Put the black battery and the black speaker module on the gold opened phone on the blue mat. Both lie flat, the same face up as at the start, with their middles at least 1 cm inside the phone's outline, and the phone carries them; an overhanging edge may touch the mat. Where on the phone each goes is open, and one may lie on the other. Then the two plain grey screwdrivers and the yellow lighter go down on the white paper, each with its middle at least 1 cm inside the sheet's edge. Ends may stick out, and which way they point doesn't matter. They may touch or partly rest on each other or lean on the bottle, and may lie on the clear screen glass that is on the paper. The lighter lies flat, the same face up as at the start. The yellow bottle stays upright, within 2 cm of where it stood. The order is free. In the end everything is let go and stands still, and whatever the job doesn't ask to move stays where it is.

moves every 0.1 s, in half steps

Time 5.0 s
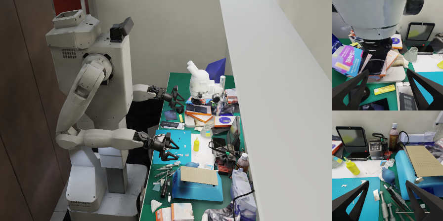C535 R516797577592538492491500400089e359783597 L528792698593536491491497400089e369783706

R496504502499496506494 L485508493501502506500
R486512503499492514494 L469512489503504512500
R482514504498488522483 L448522479506506520494
R480512506498484526487 L437524474506506524494
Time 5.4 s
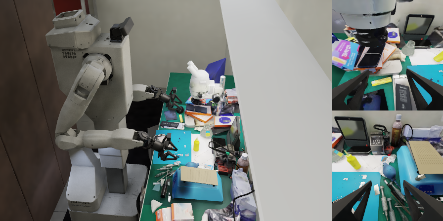C535 R514800578588548496497499400073e359783593 L522796694588546489489497401085e366781706

R484508503498486520494 L448520481504504520500
R486508505498488518488 L448518483506504518496e472482525
R482514506498486524487 L442524481506506522495e471480529
R484512505500488522493 L448520479504508520500
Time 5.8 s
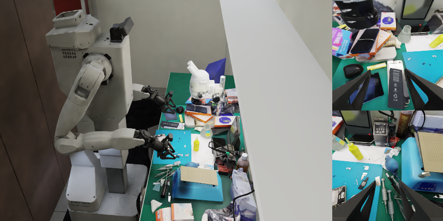C535 R511802579579561503506497400056e361783584 L511801689580559488486499401079e360778709

R486510503498486520488 L446522483506506520500
R482518506498486522487e514496436 L444522477506506522500
R484518505498486522494 L448518477504506520500
R490522501498488518490 L467526487503504514494
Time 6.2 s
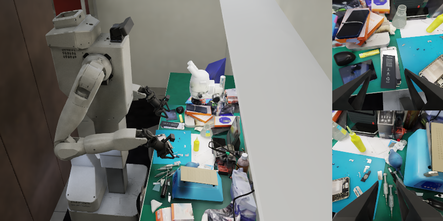C535 R509804580571570509514499401041e364782571 L501806684570570486482499402077e356775709

R494526499498490518489 L483528494503502510494
R492532499496490518494e544446321 L489530493503502508500
R492534499496490520500e547446339 L493524495503502506500
R491528495496490516500e542450368 L498512498
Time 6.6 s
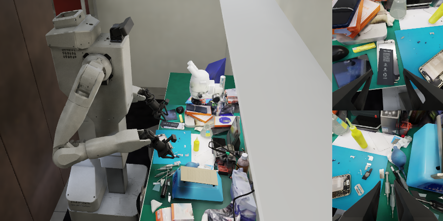C535 R509807582565575512518500402032e368777551 L498812682565574486480498402072e356775709

R495526492495494513500e537458398 L502506502
R499522490497496508500e529468425 L506508503
R503520494 L506510503e507504515
R504516498 L508510503e510504517
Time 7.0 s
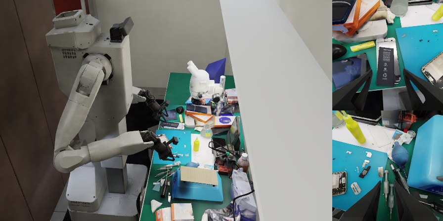C535 R509810581562578512521499402032e374771537 L499814682564575486481499402072e357776710

R504516502e517484468 L508508501
R500518504e520478458 L506508503
R500510496 L504502502
R503502488
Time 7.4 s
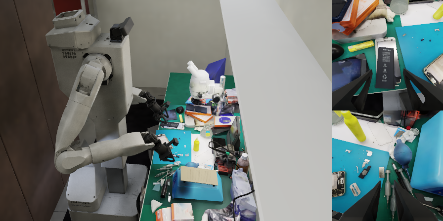C535 R510813582561578513521500402032e376769533 L499816682564575486480499402072e358776711

L502496504
R496504500 L502496504
R496504500 L502496504
R496504500
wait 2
R484502496
R469500489500502498500
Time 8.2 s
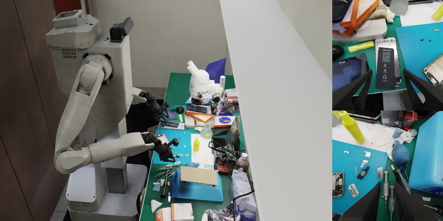C535 R509813581562578512520500402032e375768532 L499816682565575486480499402072e358776711

R442506483500502496500e452444454
R432506478500502496500e446430443
R437506476500502498500
R446506481500502500496
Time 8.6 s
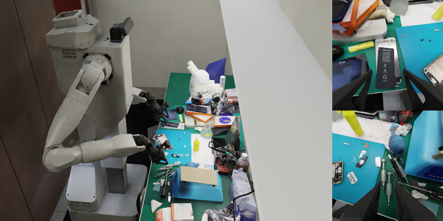C535 R499813576565576511518499402031e366758525 L499816682565575486480499402072e358776711

R457506490502502500500
R463502491500502498500e477460474
R469502491e483462473
R475502490
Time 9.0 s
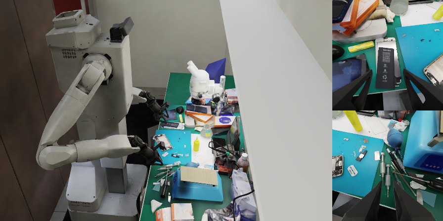C535 R493814574566575510517499401028e362752522 L499816682565575486480499402072e358776711

R479500494502500500500
R486500497
R488506501
R492510501500500498500
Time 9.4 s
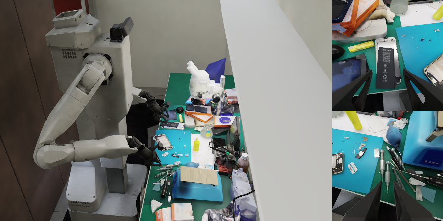C535 R491814574567574510516499401028e360750521 L499816682565575486480499402072e358776711

R494512499
R494512497
R496508498
R496504500
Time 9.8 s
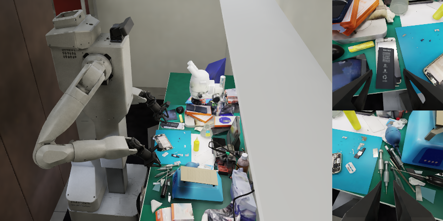C535 R491815573567573510516499401028e359750521 L499816682565575486480499402072e358776711

hold
hold
R508514503 L510514499
R518528504 L520528500500504500500
R524536504500500500494 L524534500500504500495
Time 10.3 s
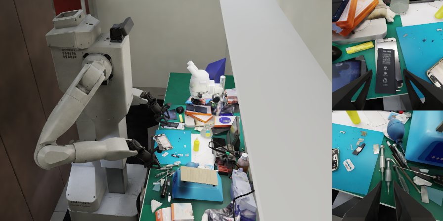C535 R490820574566575511517499401027e360751522 L502819682565575486479499402071e360777712

R532530501500502498494 L522534500500504500495
R524522500 L514526497
R518514498 L508518497
R510510503 L504512498
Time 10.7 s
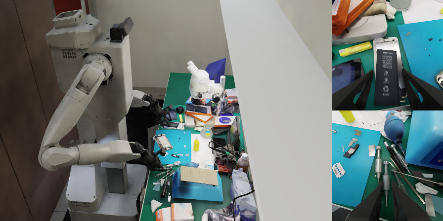C535 R494824573567574509516499401022e363755524 L505823682565575485478500402068e363779713

R507510505 L504510498
R506504501502500500479 L502508498500500502460
R504502500502500500479 L502504498500500500460
R502502498500500500487 L500502498500500500460e503500510
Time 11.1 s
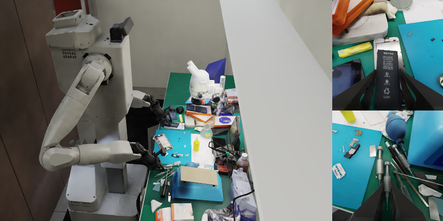C535 R495825574567574510516499401015e364756524 L505824682565575486478500402054e364779713

R502502498500500500487 L498502500500500502460e501500510
R502502498500500500487 L498502498500502502460
R500482498 L498480500
R498460496 L496460500
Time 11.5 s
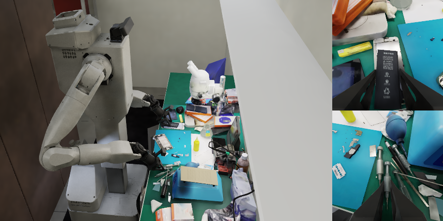C535 R495824574567574511516500401015e364756524 L505823682564575485478500402054e364780714

R492452501 L496448500
R494448503 L498450498
R490476505 L496472500
R492492505 L498492500
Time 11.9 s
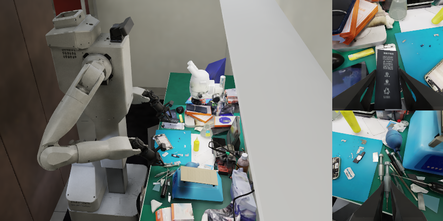C535 R495815574567573511516500401015e363753522 L505815681565574485477500403054e364779714

R496498502 L496500502
hold
hold
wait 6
R519500514500504500490 L495500484500506500490
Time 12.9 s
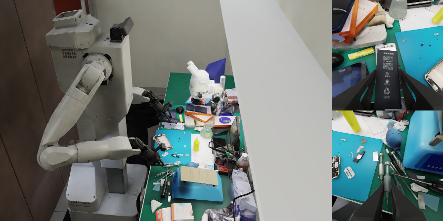C535 R495816574567574510516499401015e363755524 L505815681565575484477500403054e364779715

R539498530500510500490 L489500469500512500490
R563492546502512498490 L484498453500520500490
R573486549504514496490 L481496446500522498490
R575486547504514496490 L483496451500522498490
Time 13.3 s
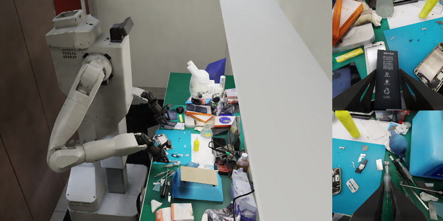C535 R504816581567575504508498400015e369766533 L501815673562575477466499406054e364779720

R551490531502510496490e547540528 L489498469500514500490
R553490529502508496490e554534521 L491496467500514500490
R564490522500510498490 L490496457500518498490
R577492527500514498490 L485494443500524498490e528502546
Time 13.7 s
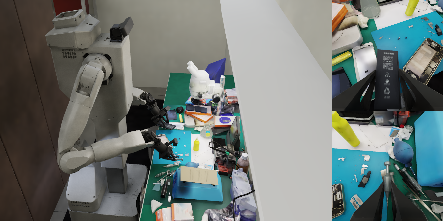C535 R513817586566575498500498400015e379774540 L498815665559575469455499411054e367779725

R559486531504510496490 L489496467500516498490e524502538
R557488529504508496490e555528533 L493498471502516498490
R564496520502512498490e564530536 L490498461502518498490
R580498519500514500490 L483496443500522500490
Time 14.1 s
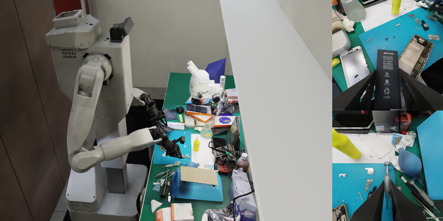C535 R524817591566575494493498400015e389781549 L495815657555575463444500417054e371779732

R564484516502510496490 L490496463500516500490
R560486518504508496490 L493498467500516498490
R566498514502510498490 L486502459500518498490
R569508512500512500490 L483502451500520500490
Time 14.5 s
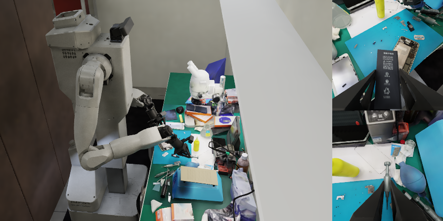C535 R536817592566574489485499401015e399786557 L491815649550575456435499424054e376780735

R554492517502506498490 L489502465500514500490
R539500510 L500508480502506498490
R530516501 L496518482
R528524495 L494522482500504500490
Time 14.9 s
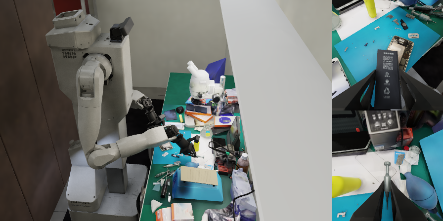C535 R543819594566574488483499401015e406788562 L490817645548575454431500428054e378781736

R524516498 L492516481e508502501
R522508500 L499512486
R520502500 L499508488
R516504500 L499510492
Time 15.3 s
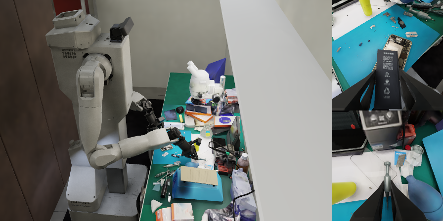C535 R545822593566574488483499401015e408788561 L489819642547575454430500428054e379781736

R512506503 L499510492
R508512501 L499512494
R510510501 L499510494
R508504501500502498514 L499506494500502500516
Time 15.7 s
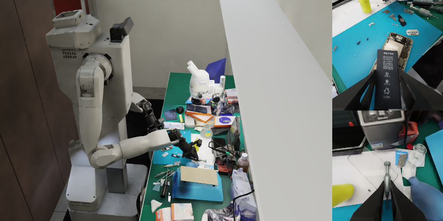C535 R546824593566574488483499401015e409788562 L489822642547575454430500428054e379781736

R506498501500502498514 L499502494500502500516
R504498502502500498512 L500498496500500500515
R504500504
R504500504
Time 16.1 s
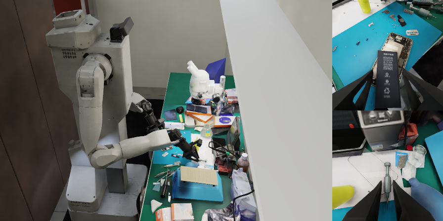C535 R547824593567573488483499401027e409788562 L489822642547575453430500429068e379781736

R502498502
R502498502
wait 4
R496486500 L497478508
R492470503 L492454517
R478464500500498502500 L496454541498496498500
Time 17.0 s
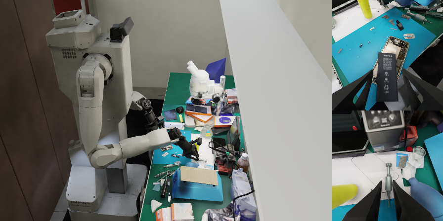C535 R546820594567573489484500401027e409787561 L489815643548574453430499428068e378780737

R468462497500496500500 L504474566500492498500
R459470492498494502500 L503490580502490500500
R469488493 L496494545
R467494487498494502500 L498496542498494502500
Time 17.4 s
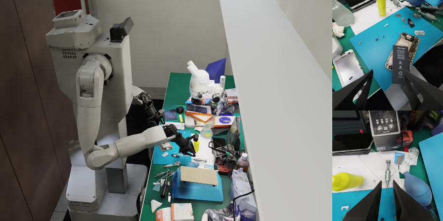C535 R541815594567573491487500401027e404786558 L490814656550575456434500425068e373776743

R456494484500492500500 L505496556498492500500
R442494477498490500500 L513494577500490498500
R454502482498492502500 L503500550500494500500
R457500486498492502500e469474447 L500500548500494502500
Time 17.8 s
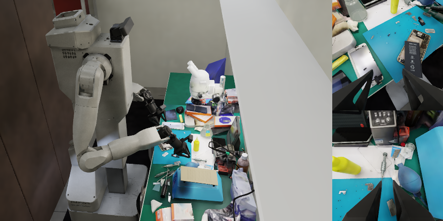C535 R532814591567574495493500400027e397783550 L492813667553574459439500421068e370772747

R452494484500490500500e468466437 L504496560498492500500
R447486475498488498500 L511494577500488498500e483470538
R460496478496492502500 L501502550500492500500e491476533
R457502486498492502500 L500500548500496500500
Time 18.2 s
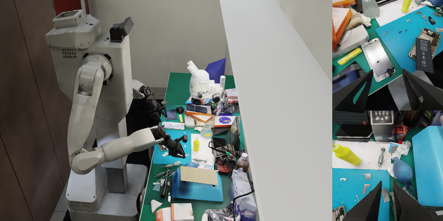C535 R525812587568573499499499400027e391776539 L493812679556573462444500417068e367768752

R453496488500490502500e472456440 L508496562500492500500
R444490483500488500500e469442425 L511496577500488500500
R460496478496492500500 L502498548498494500500
R456500484496492502500 L500500546498494500500e490478523
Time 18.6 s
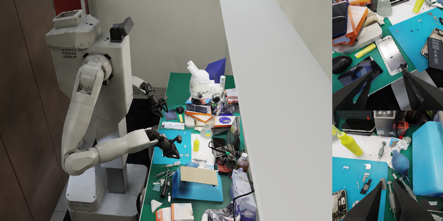C535 R517811585568573503506499400027e386768529 L496811691559572465449500414068e364764755

R451494489500490502500 L505498558498492500500
R443490487500488500500e472432432 L509498579502490500500
R456500482496494502500e485442443 L507500556502494500500
R460498482496492502505 L500504546498494502500
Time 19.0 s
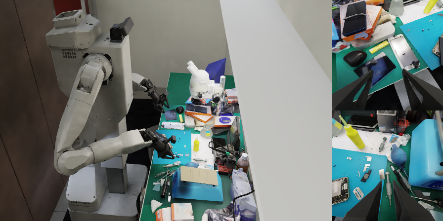C535 R509809582568573507511499401028e381758519 L498810703562572468454500411068e362761758

R454494484498490500505 L503500556498492500500
R440494485500488502500 L512498581500488500500
R455502486498492502500 L505502554500492500500e493484513
R473514492498494502500 L502502544498494500500
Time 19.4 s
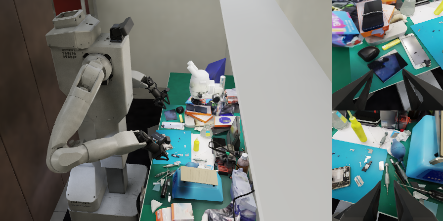C535 R501808580567574511517500401031e378749512 L499809715564571472460500409068e361758759

R486520497500494500500 L502500548498494500500
R490520497 L507498556500492500500
R491520491496498502500 L506500546502494500500
R491518495498498502500 L503500532500496500500
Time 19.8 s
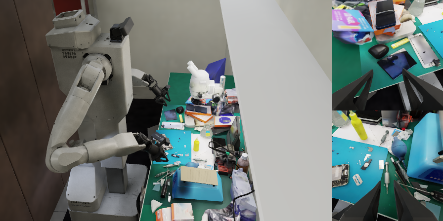C535 R500811580567573513519500402031e377748511 L501809724566571475464501407068e360756760

R494510499 L500500516e495504490
R500508498 L501500516e495506486
R500508500 L504498520498496500500
R502510500 L504500520
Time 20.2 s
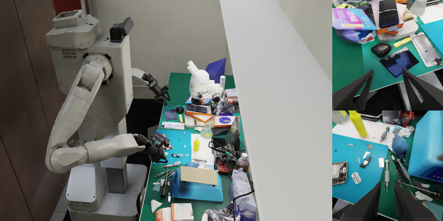C535 R499813579566574513520499402031e377748511 L501809727566571475464500407068e359757760

R502508500 L504500518
R504508502 L503498516500498500500
R504508502 L502498518
R504506502 L503498516500496500500
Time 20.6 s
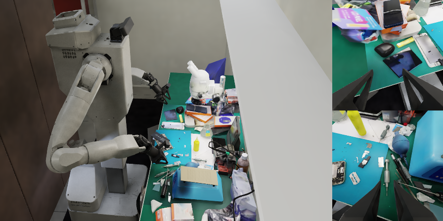C535 R500815579566574513520499402031e378748512 L502809730566571476466501406068e359757759

L501500510e497508486
L501500506e497508486
hold
hold
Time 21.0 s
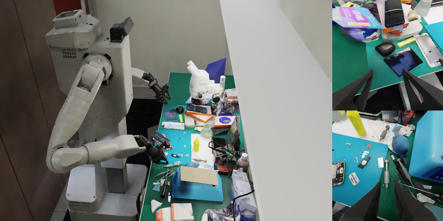C535 R500815579566574513520499402031e378749512 L501809730566571476467500406068e358757758

L502498504
hold
hold
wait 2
R510514503
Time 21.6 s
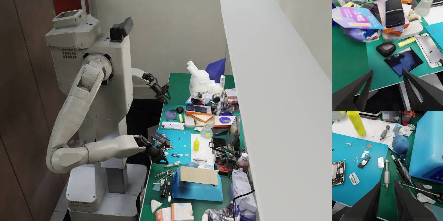C535 R500815580566574513520499402031e378750512 L502809731566571477467500406068e358758758

R521528506
R525536506
R526534504
R520524502
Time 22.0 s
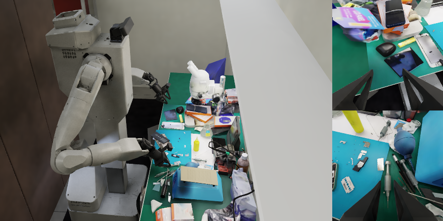C535 R504822581566574513520499402031e380754516 L502809731566571477467500406068e358758758

R514518499
R508512499
R506510501
R504506500500500500470
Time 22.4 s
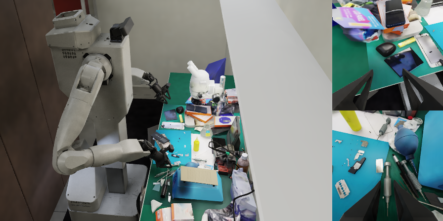C535 R506824581566574513520499402024e381756517 L502809731566571477467500406068e358758758

R502502498500500500470
R500500498500500500484
R500500498500500500486
R500500498500500500486
R500500498500500500486
R498480498
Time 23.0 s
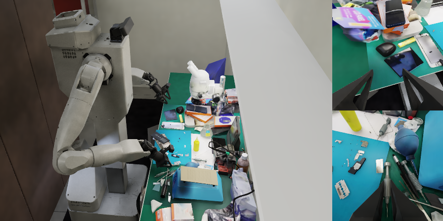C535 R506824581566574514520500402016e381756517 L502809731566571477467500406068e358758758

R496460500
R494452501
R494454499
R490478499e490494499
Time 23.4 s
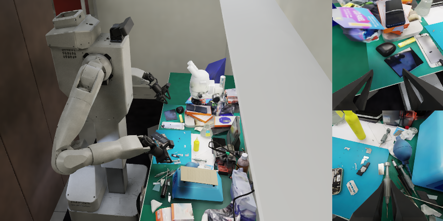C535 R506816581567573514521500402016e381754515 L502809731566571477467500406068e358758758

R492494501e490502503
R494504501
R496502502
hold
hold
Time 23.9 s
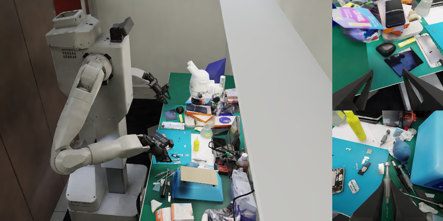C535 R506815581567573514520500402016e381754515 L502809731566571477467500406068e358758758

hold
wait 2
R521500512500496500490
R545500526500492500490
R570492536500490498490
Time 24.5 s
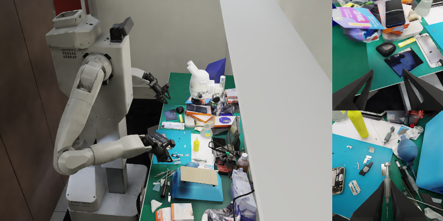C535 R508817585564575516525500403016e384757517 L502809731566571477467500406068e358758758

R580484535500490496490
R582482535502490496490
R558486521502494496490
R556488521500494496490e558510503
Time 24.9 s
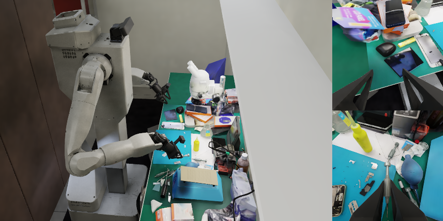C535 R521815590565573520530499405016e396764522 L502809731566571477467500406068e358758758

R559494533500490498490e571508503
R570496540500486500490
R568482520500492496490
R572480519499494494490
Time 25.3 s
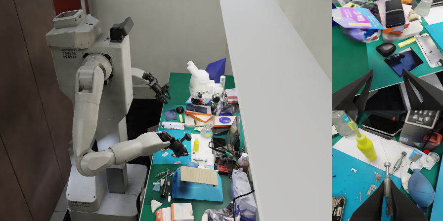C535 R531815596563574524537499407016e407766524 L502809731566571477467500406068e358758758

R565494532500490498490e571504511
R561506534500490502490e577502511
R552490523502494498490
R549494509
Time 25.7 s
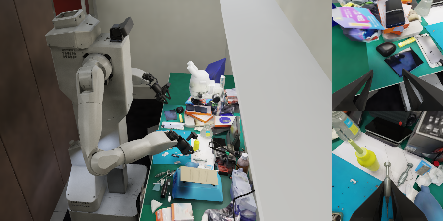C535 R540817602561574528542500409016e418767526 L502809731566571477467500406068e358758758

R535510511
R529522507e533496505
R519518514e532492499
R519510506
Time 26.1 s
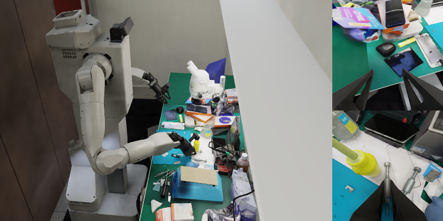C535 R542822606559575529543501410016e422767527 L502809731566571477467500406068e358758758

R528494495
R522498496
R510508501
R509510505e516492497
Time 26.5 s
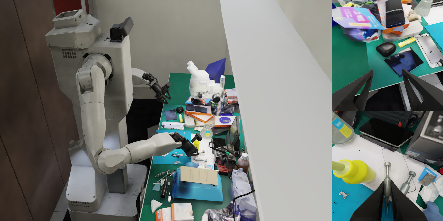C535 R546823605561574528542499409016e424767528 L502809731566571477467500406068e358758758

R508510503e518490494
R510502497
R507500493500500500514
R505498493500500500514
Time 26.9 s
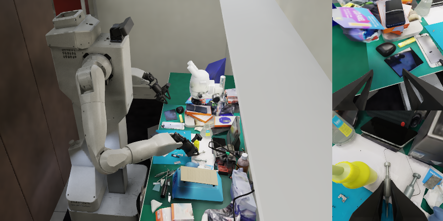C535 R547824606561574528543499410021e426767528 L502809731566571477467500406068e358758758

R505498493500500500512
R504498496
R504498496
R502498496
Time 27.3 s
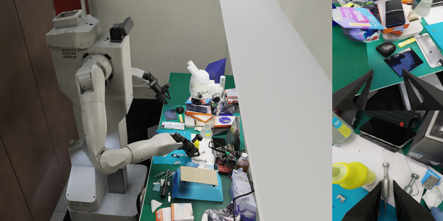C535 R547823605561574528543499410028e426766527 L502809731566571477467500406068e358758758

hold
hold
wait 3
R492476497
R483454494500502500500
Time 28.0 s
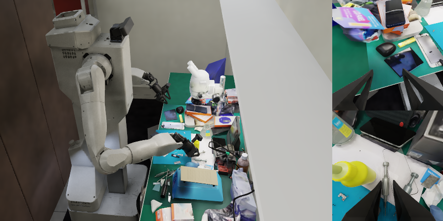C535 R546821605561574529543500410028e425766527 L502809731566571477467500406068e358758758

R455452496498514500500
R439462496498526498500
R429492509500520504500
R417508518503520508507e448512505
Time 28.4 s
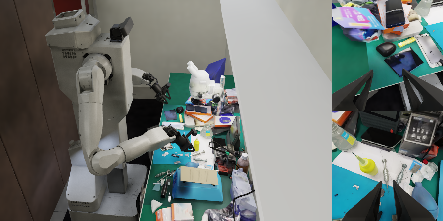C535 R537813603566573517527498404029e417767526 L502809731566571477467500406068e358758758

R423498509502530504507e443520515
R445492509502522500500
R445490511502524500500
R429498509500530502500
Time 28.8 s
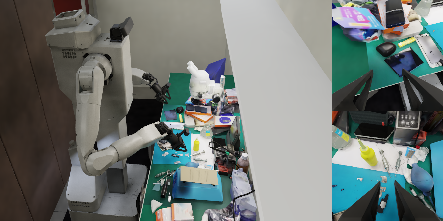C535 R527811601568573503507497400034e408771529 L502809731566571477467500406069e358758758

R437498516502522502500
R435498516504522502507e423538559
R434496506502528502507e388558611
R440492504500528500500e369568649
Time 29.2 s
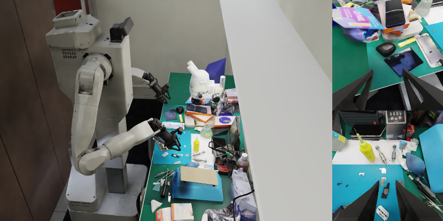C535 R519808602569572494493498400039e396777539 L502809731566571477467500406069e358758758

R429510517504528504500e360564676
R427522513505530506500e362550682
R432524506502532504500e375536670
R444520499502528504500e397524648
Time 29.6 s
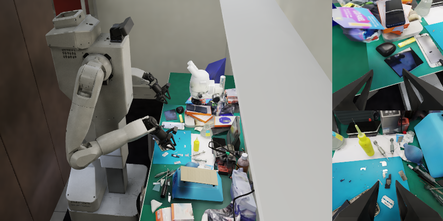C535 R511810604568572487481499402040e381784559 L502809731566571477467500406069e358758758

R460524500500520504500e425514620
R476526504502510504500e450508593
R491524509502504504500
R498520502
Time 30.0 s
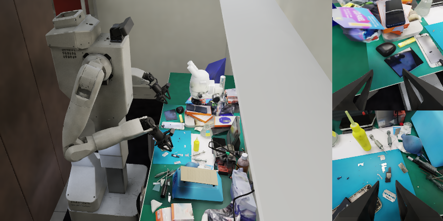C535 R507814605565574484475501403040e371786575 L502809731566571477467500406069e358758758

R503514494e491504537
R505512493e488504545
R500512502
R493512511
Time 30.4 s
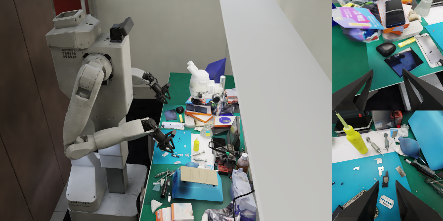C535 R510815603566573482474499403040e371787580 L502809731566571477467500406069e358758758

R494506505e493500513
R496502502e493500513
R496502500
hold
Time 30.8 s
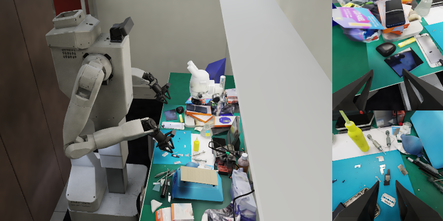C535 R509816604566573482475500403040e371787581 L502809731566571477467500406069e358758758

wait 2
R506514497500504500500
R514530495502508500500
R518538494502508500494e506506546
R518534494500506500494e507506550
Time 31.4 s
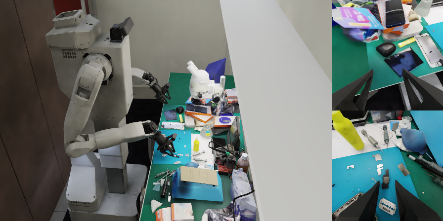C535 R511822601564574479471499404036e371787585 L502809731566571477467500406069e358758758

R512524499
R510516503
R508512499
R508508499e502502524
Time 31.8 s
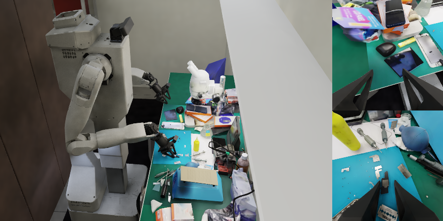C535 R512824602565573479470499405034e372788589 L502809731566571477467500406069e358758758

R506508499500500500467e500500524
R500508504502502502467
R500504500500500500482
R500504498500500500487
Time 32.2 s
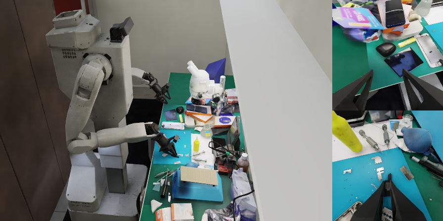C535 R513824602565573479470500405014e372788592 L502809731566571477467500406069e358758758

R500502498500500500487
R498504498500500502487
R498482500
R496462500
R496452500
R498446504e493498533
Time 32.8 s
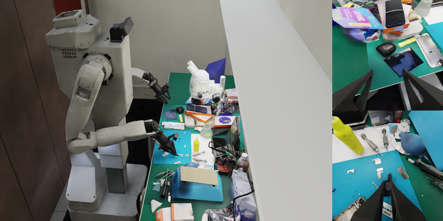C535 R512819602564574479470499405014e372788593 L502809731566571477467500406069e358758758

R498468504e495498531
R499486506
R500496504
hold
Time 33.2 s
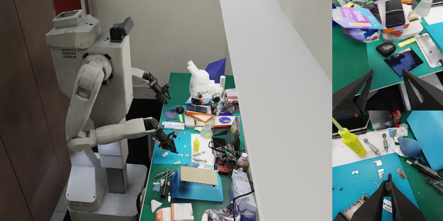C535 R512815602564574479469500405014e371788595 L502809731566571477467500406069e358758758

hold
R497498506500492498490
R495498509500482498490
R488500505498472500490
R487498507496464500490
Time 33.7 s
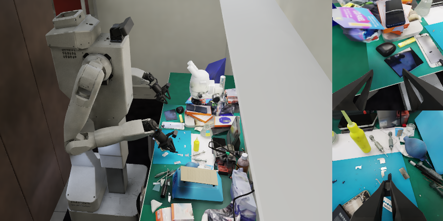C535 R511816604567574489483500401014e370787586 L502809731566571477467500406069e358758758

R485496511498462500490
R485496509498460500490
R487496507496460498490e524470351
R487496509496460498490e536464344
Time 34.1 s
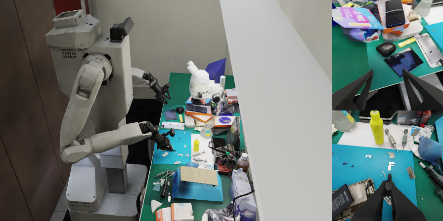C535 R507817608566575505508500400014e370783566 L502809731566571477467500406069e358758758

R491492511498456496490e547454339
R489490511498450496490e557446336
R487492513498446498490e565436337
R483494514498444498490e571430341
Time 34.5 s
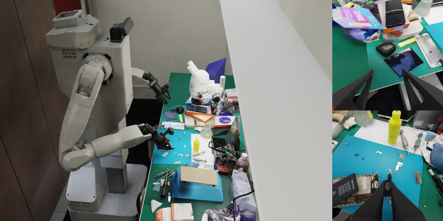C535 R505817612564574521530501405014e377777545 L502809731566571477467500406069e358758758

R483492514498442498490e578424348
R483492512496440498490e583420360
R483492510496440496490e586420371
R487494507496442496490e584422388
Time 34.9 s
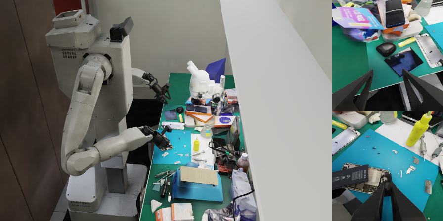C535 R501816617554574540558502419014e388767527 L502809731566571477467500406069e358758758

R488494505496444496490e580430408
R494496501496450496490e574440429
R502504500495468494490
R504510502495484494490
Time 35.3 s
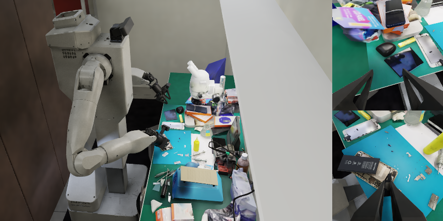C535 R498817619542574553579499439014e399758515 L502809731566571477467500406069e358758758

R497514512500490496490
R487514515502490500490
R499508508
R502508504
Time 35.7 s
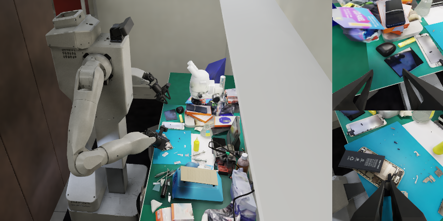C535 R495821621538574555582500443014e399758515 L502809731566571477467500406069e358758758

R503508506
R505510506
R503512506
R502508504
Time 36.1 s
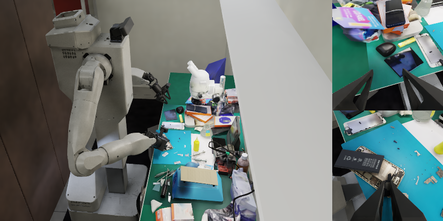C535 R495822621539574555582499443014e399759516 L502809731566571477467500406069e358758758

R502500502500498500516e510496497
R504498502500498500516e510496495
R504498500500500498514
R504498500
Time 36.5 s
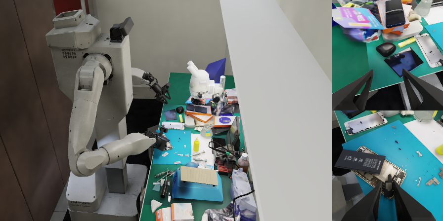C535 R495823622539574555583499443028e400759516 L502809731566571477467500406069e358758758

hold
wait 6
R498476496
R495450494500498500500
R504454522498490498500
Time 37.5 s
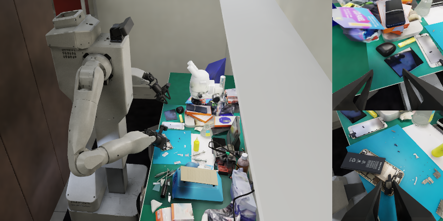C535 R495817622538574555583499444028e401758515 L502809731566571477467500406069e358758758

R517470551496484496500
R529478572495480494500
R532478579497480494500
R537482573495482492505
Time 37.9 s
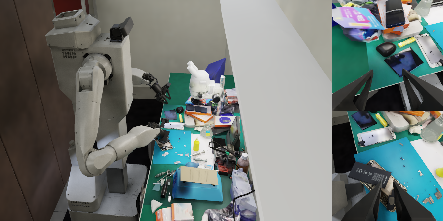C535 R498814634533575557590495456029e411762520 L502809731566571477467500406069e358758758

R539486571495484492500
R525488550498488496500
R525488552498488496500
R526492558494484497500
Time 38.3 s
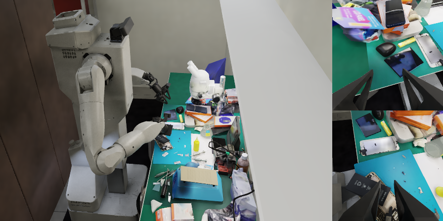C535 R502813645529576558593491465032e422767527 L502809731566571477467500406069e358758758

R531492569493482495500e582512541
R529480556499488494500
R531480551497488494500
R529490556495486494500
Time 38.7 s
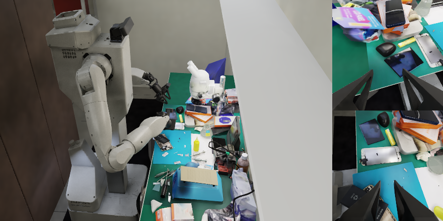C535 R507812656525577559596488475032e434768533 L502809731566571477467500406069e358758758

R531494569493482495500
R525484556497488494500
R527482554497488494505
R524490560496484496505
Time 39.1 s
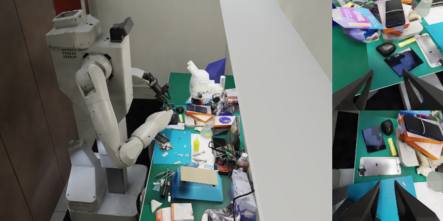C535 R510811667521578559598484485035e445769541 L502809731566571477467500406069e358758758

R528496568494482497500
R527482556497488494500
R525482556497488494500
R524490562496484496500
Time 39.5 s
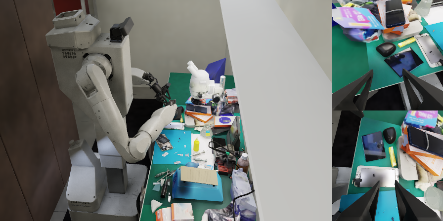C535 R515810678517579558598482496036e456768550 L502809731566571477467500406069e358758758

R531494569495482494500
R524482558499486494500
R518492546500490496500e542486536
R516510541498492498500
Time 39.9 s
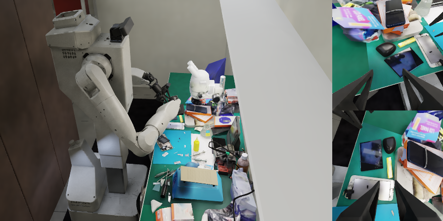C535 R519809689514580559598479505036e465766558 L502809731566571477467500406069e358758758

R517518535496492498500
R513506535498492498500
R509500529
R506506520
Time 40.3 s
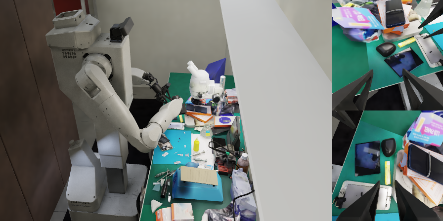C535 R521811694513580558597479509036e469765564 L502809731566571477467500406069e358758758

R501514512
R501516508
R503514508
R503512512
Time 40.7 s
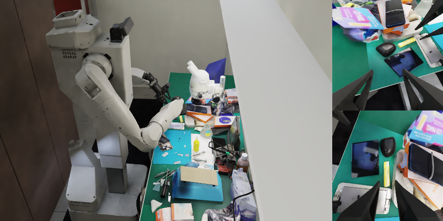C535 R522814695513581558597479509036e470765565 L502809731566571477467500406069e358758758

R499512512
R499510510
R498506504
R498504502
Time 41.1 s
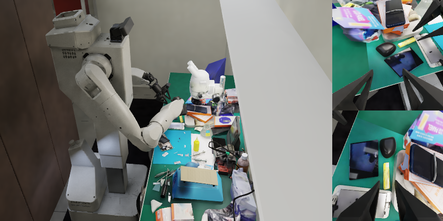C535 R522815696513581558597478509036e470765567 L502809731566571477467500406069e358758758

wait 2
R495518511500498498500
R494532519
R490542523498496502500
R490542525
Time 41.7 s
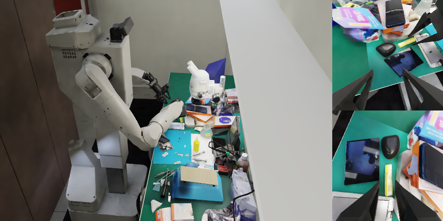C535 R522821699512581558597478511036e469767570 L502809731566571477467500406069e358758758

R498528518
R499518514
R501512508
R501516506
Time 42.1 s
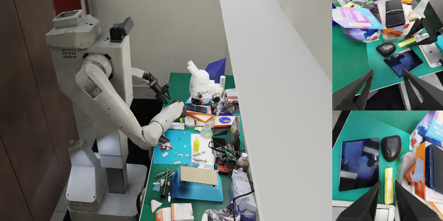C535 R522823702511580558597478511036e469768573 L502809731566571477467500406069e358758758

R498516502500500500464
R496514500500500500464
R496508498498500500479
R496508498498500500482
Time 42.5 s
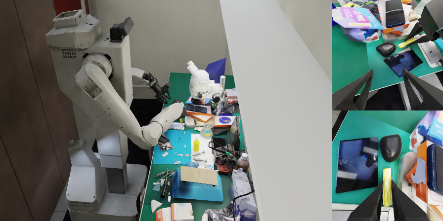C535 R522825702512580559597477511019e469768573 L502809731566571477467500406069e358758758

R496508498498500500482
R494508499498500500482
R492486497
R487466495
R487454493
R495446494
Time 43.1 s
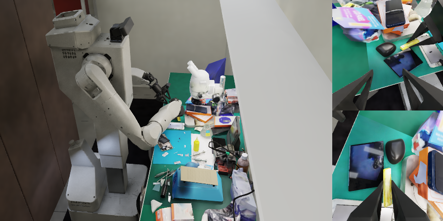C535 R518821702511581557597478512019e469768572 L502809731566571477467500406069e358758758

R503466492
R508482495
R508490497
R506492497
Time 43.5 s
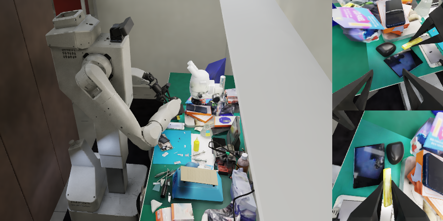C535 R518818702511581557597478512019e469767571 L502809731566571477467500406069e358758758

R506492497
R506492497
R506492497
R506494499
hold
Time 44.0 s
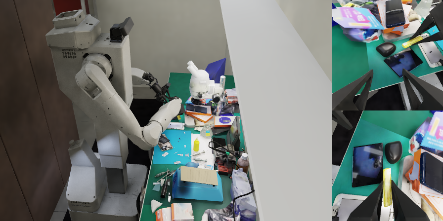C535 R519818701512581557597478512019e470767571 L502809731566571477467500406069e358758758

hold
hold
R505500487502508502490
R510498475502516502490
R520500454502528500490
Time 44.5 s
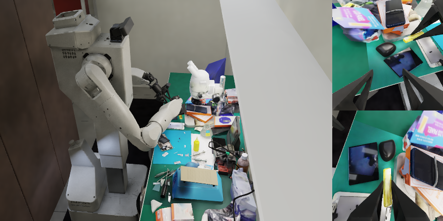C535 R523815698517580558597477503019e467768569 L502809731566571477467500406069e358758758

R513510443502534502490
R508512439502538504490
R508512437503538506490
R507510441504538504490
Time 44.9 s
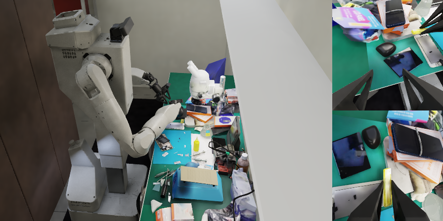C535 R527815686531579553595478476019e456774564 L502809731566571477467500406069e358758758

R513506443504538502490
R509510443504538504490
R505510445505536506490
R505510445504536504490
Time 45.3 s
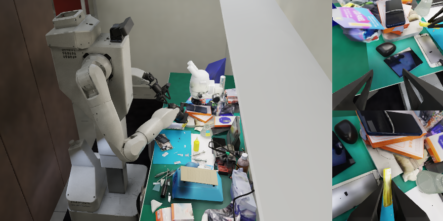C535 R530816675543578546585482450019e445779562 L502809731566571477467500406069e358758758

R516504436500536502490
R534492431500540498490e499488468
R532492435502538500490
R523496442504538502490
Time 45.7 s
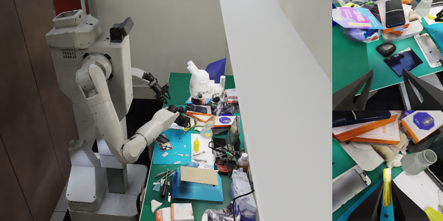C535 R538814660555577532567482428019e444777556 L502809731566571477467500406069e358758758

R513504443504538502490
R501512452505536506490
R502510456505536506490e465518513
R510504455504536504490e473514515
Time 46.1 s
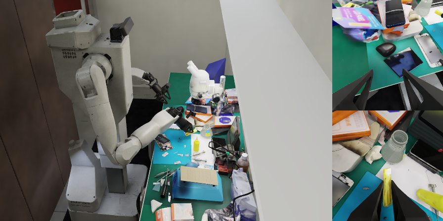C535 R540816649559578518546486412019e436782559 L502809731566571477467500406069e358758758

R519498448506536499490
R529498443504540498490
R518510454504536502490
R502514484504520504490
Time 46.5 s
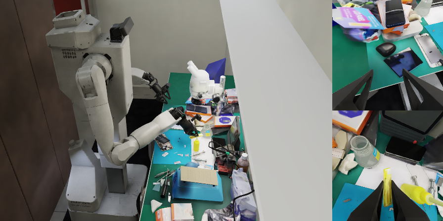C535 R547813636564577503521487403019e432785564 L502809731566571477467500406069e358758758

R502526504504508504490
R514528505e516496500
R520528500e522494498
R520518500500502500490
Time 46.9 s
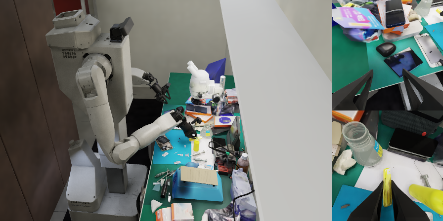C535 R547820638562578504520489403019e432785566 L502809731566571477467500406069e358758758

R518512494
R514508497
R510510501
R508512503
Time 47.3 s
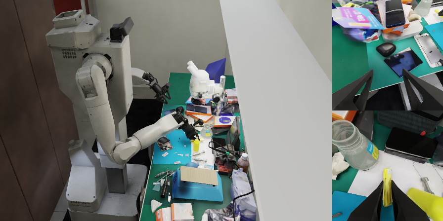C535 R550822637562578503518489402019e433784566 L502809731566571477467500406069e358758758

R506512503
R506512503
R503508506500502500514
R502502504500502500514
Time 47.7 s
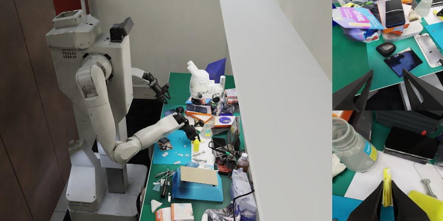C535 R551823637562578503518489402025e434784566 L502809731566571477467500406069e358758758

R500502504500502500512e506496495
Re505496493
hold
hold
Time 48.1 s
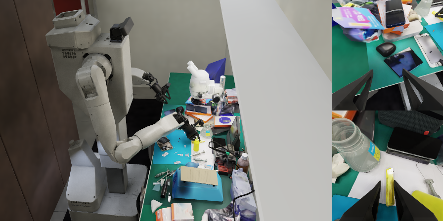C535 R551823638562578503518489402031e435784566 L502809731566571477467500406069e358758758

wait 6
R494480499
R488460497
R463436495505494493500
R443428493511492491500
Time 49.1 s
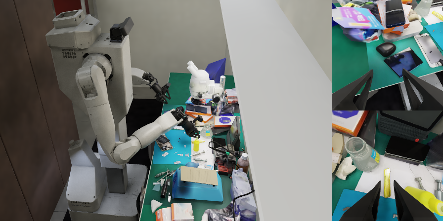C535 R548813637565575505518490402031e432784562 L502809731566571477467500406069e358758758

R422438479515490489500
R416446478517488488500
R431462476511490491500
R452472478507494493500
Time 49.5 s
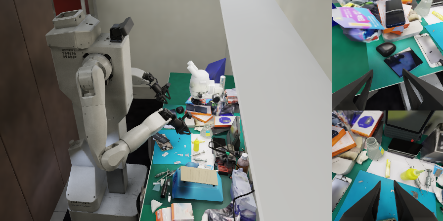C535 R533804633569570517525499403031e421781549 L502809731566571477467500406069e358758758

R477486492
R492494499
R498496502
hold
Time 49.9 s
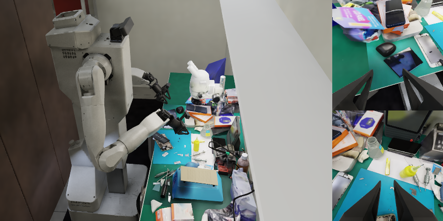C535 R532803632570569518526499403031e419780546 L502809731566571477467500406069e358758758

hold
hold
hold
hold
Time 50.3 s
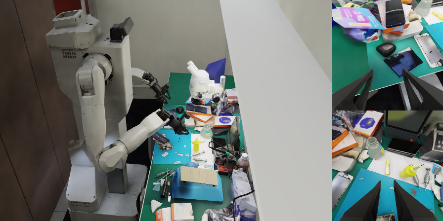C535 R532803633570569518526499403031e419780546 L502809731566571477467500406069e358758758

hold
hold
hold
hold
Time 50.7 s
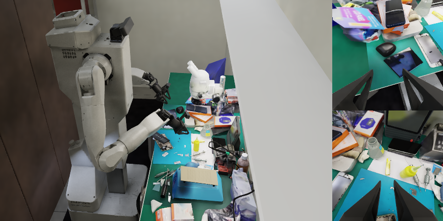C535 R532803633570569518526500403031e419780546 L502809731566571477467500406069e358758758

hold
hold
hold
hold
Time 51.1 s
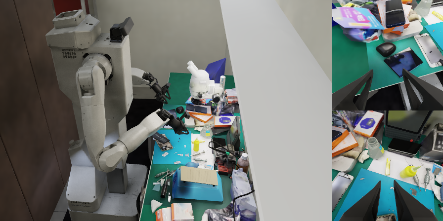C535 R532803633570569518526500403031e419780546 L502809731566571477467500406069e358758758

done
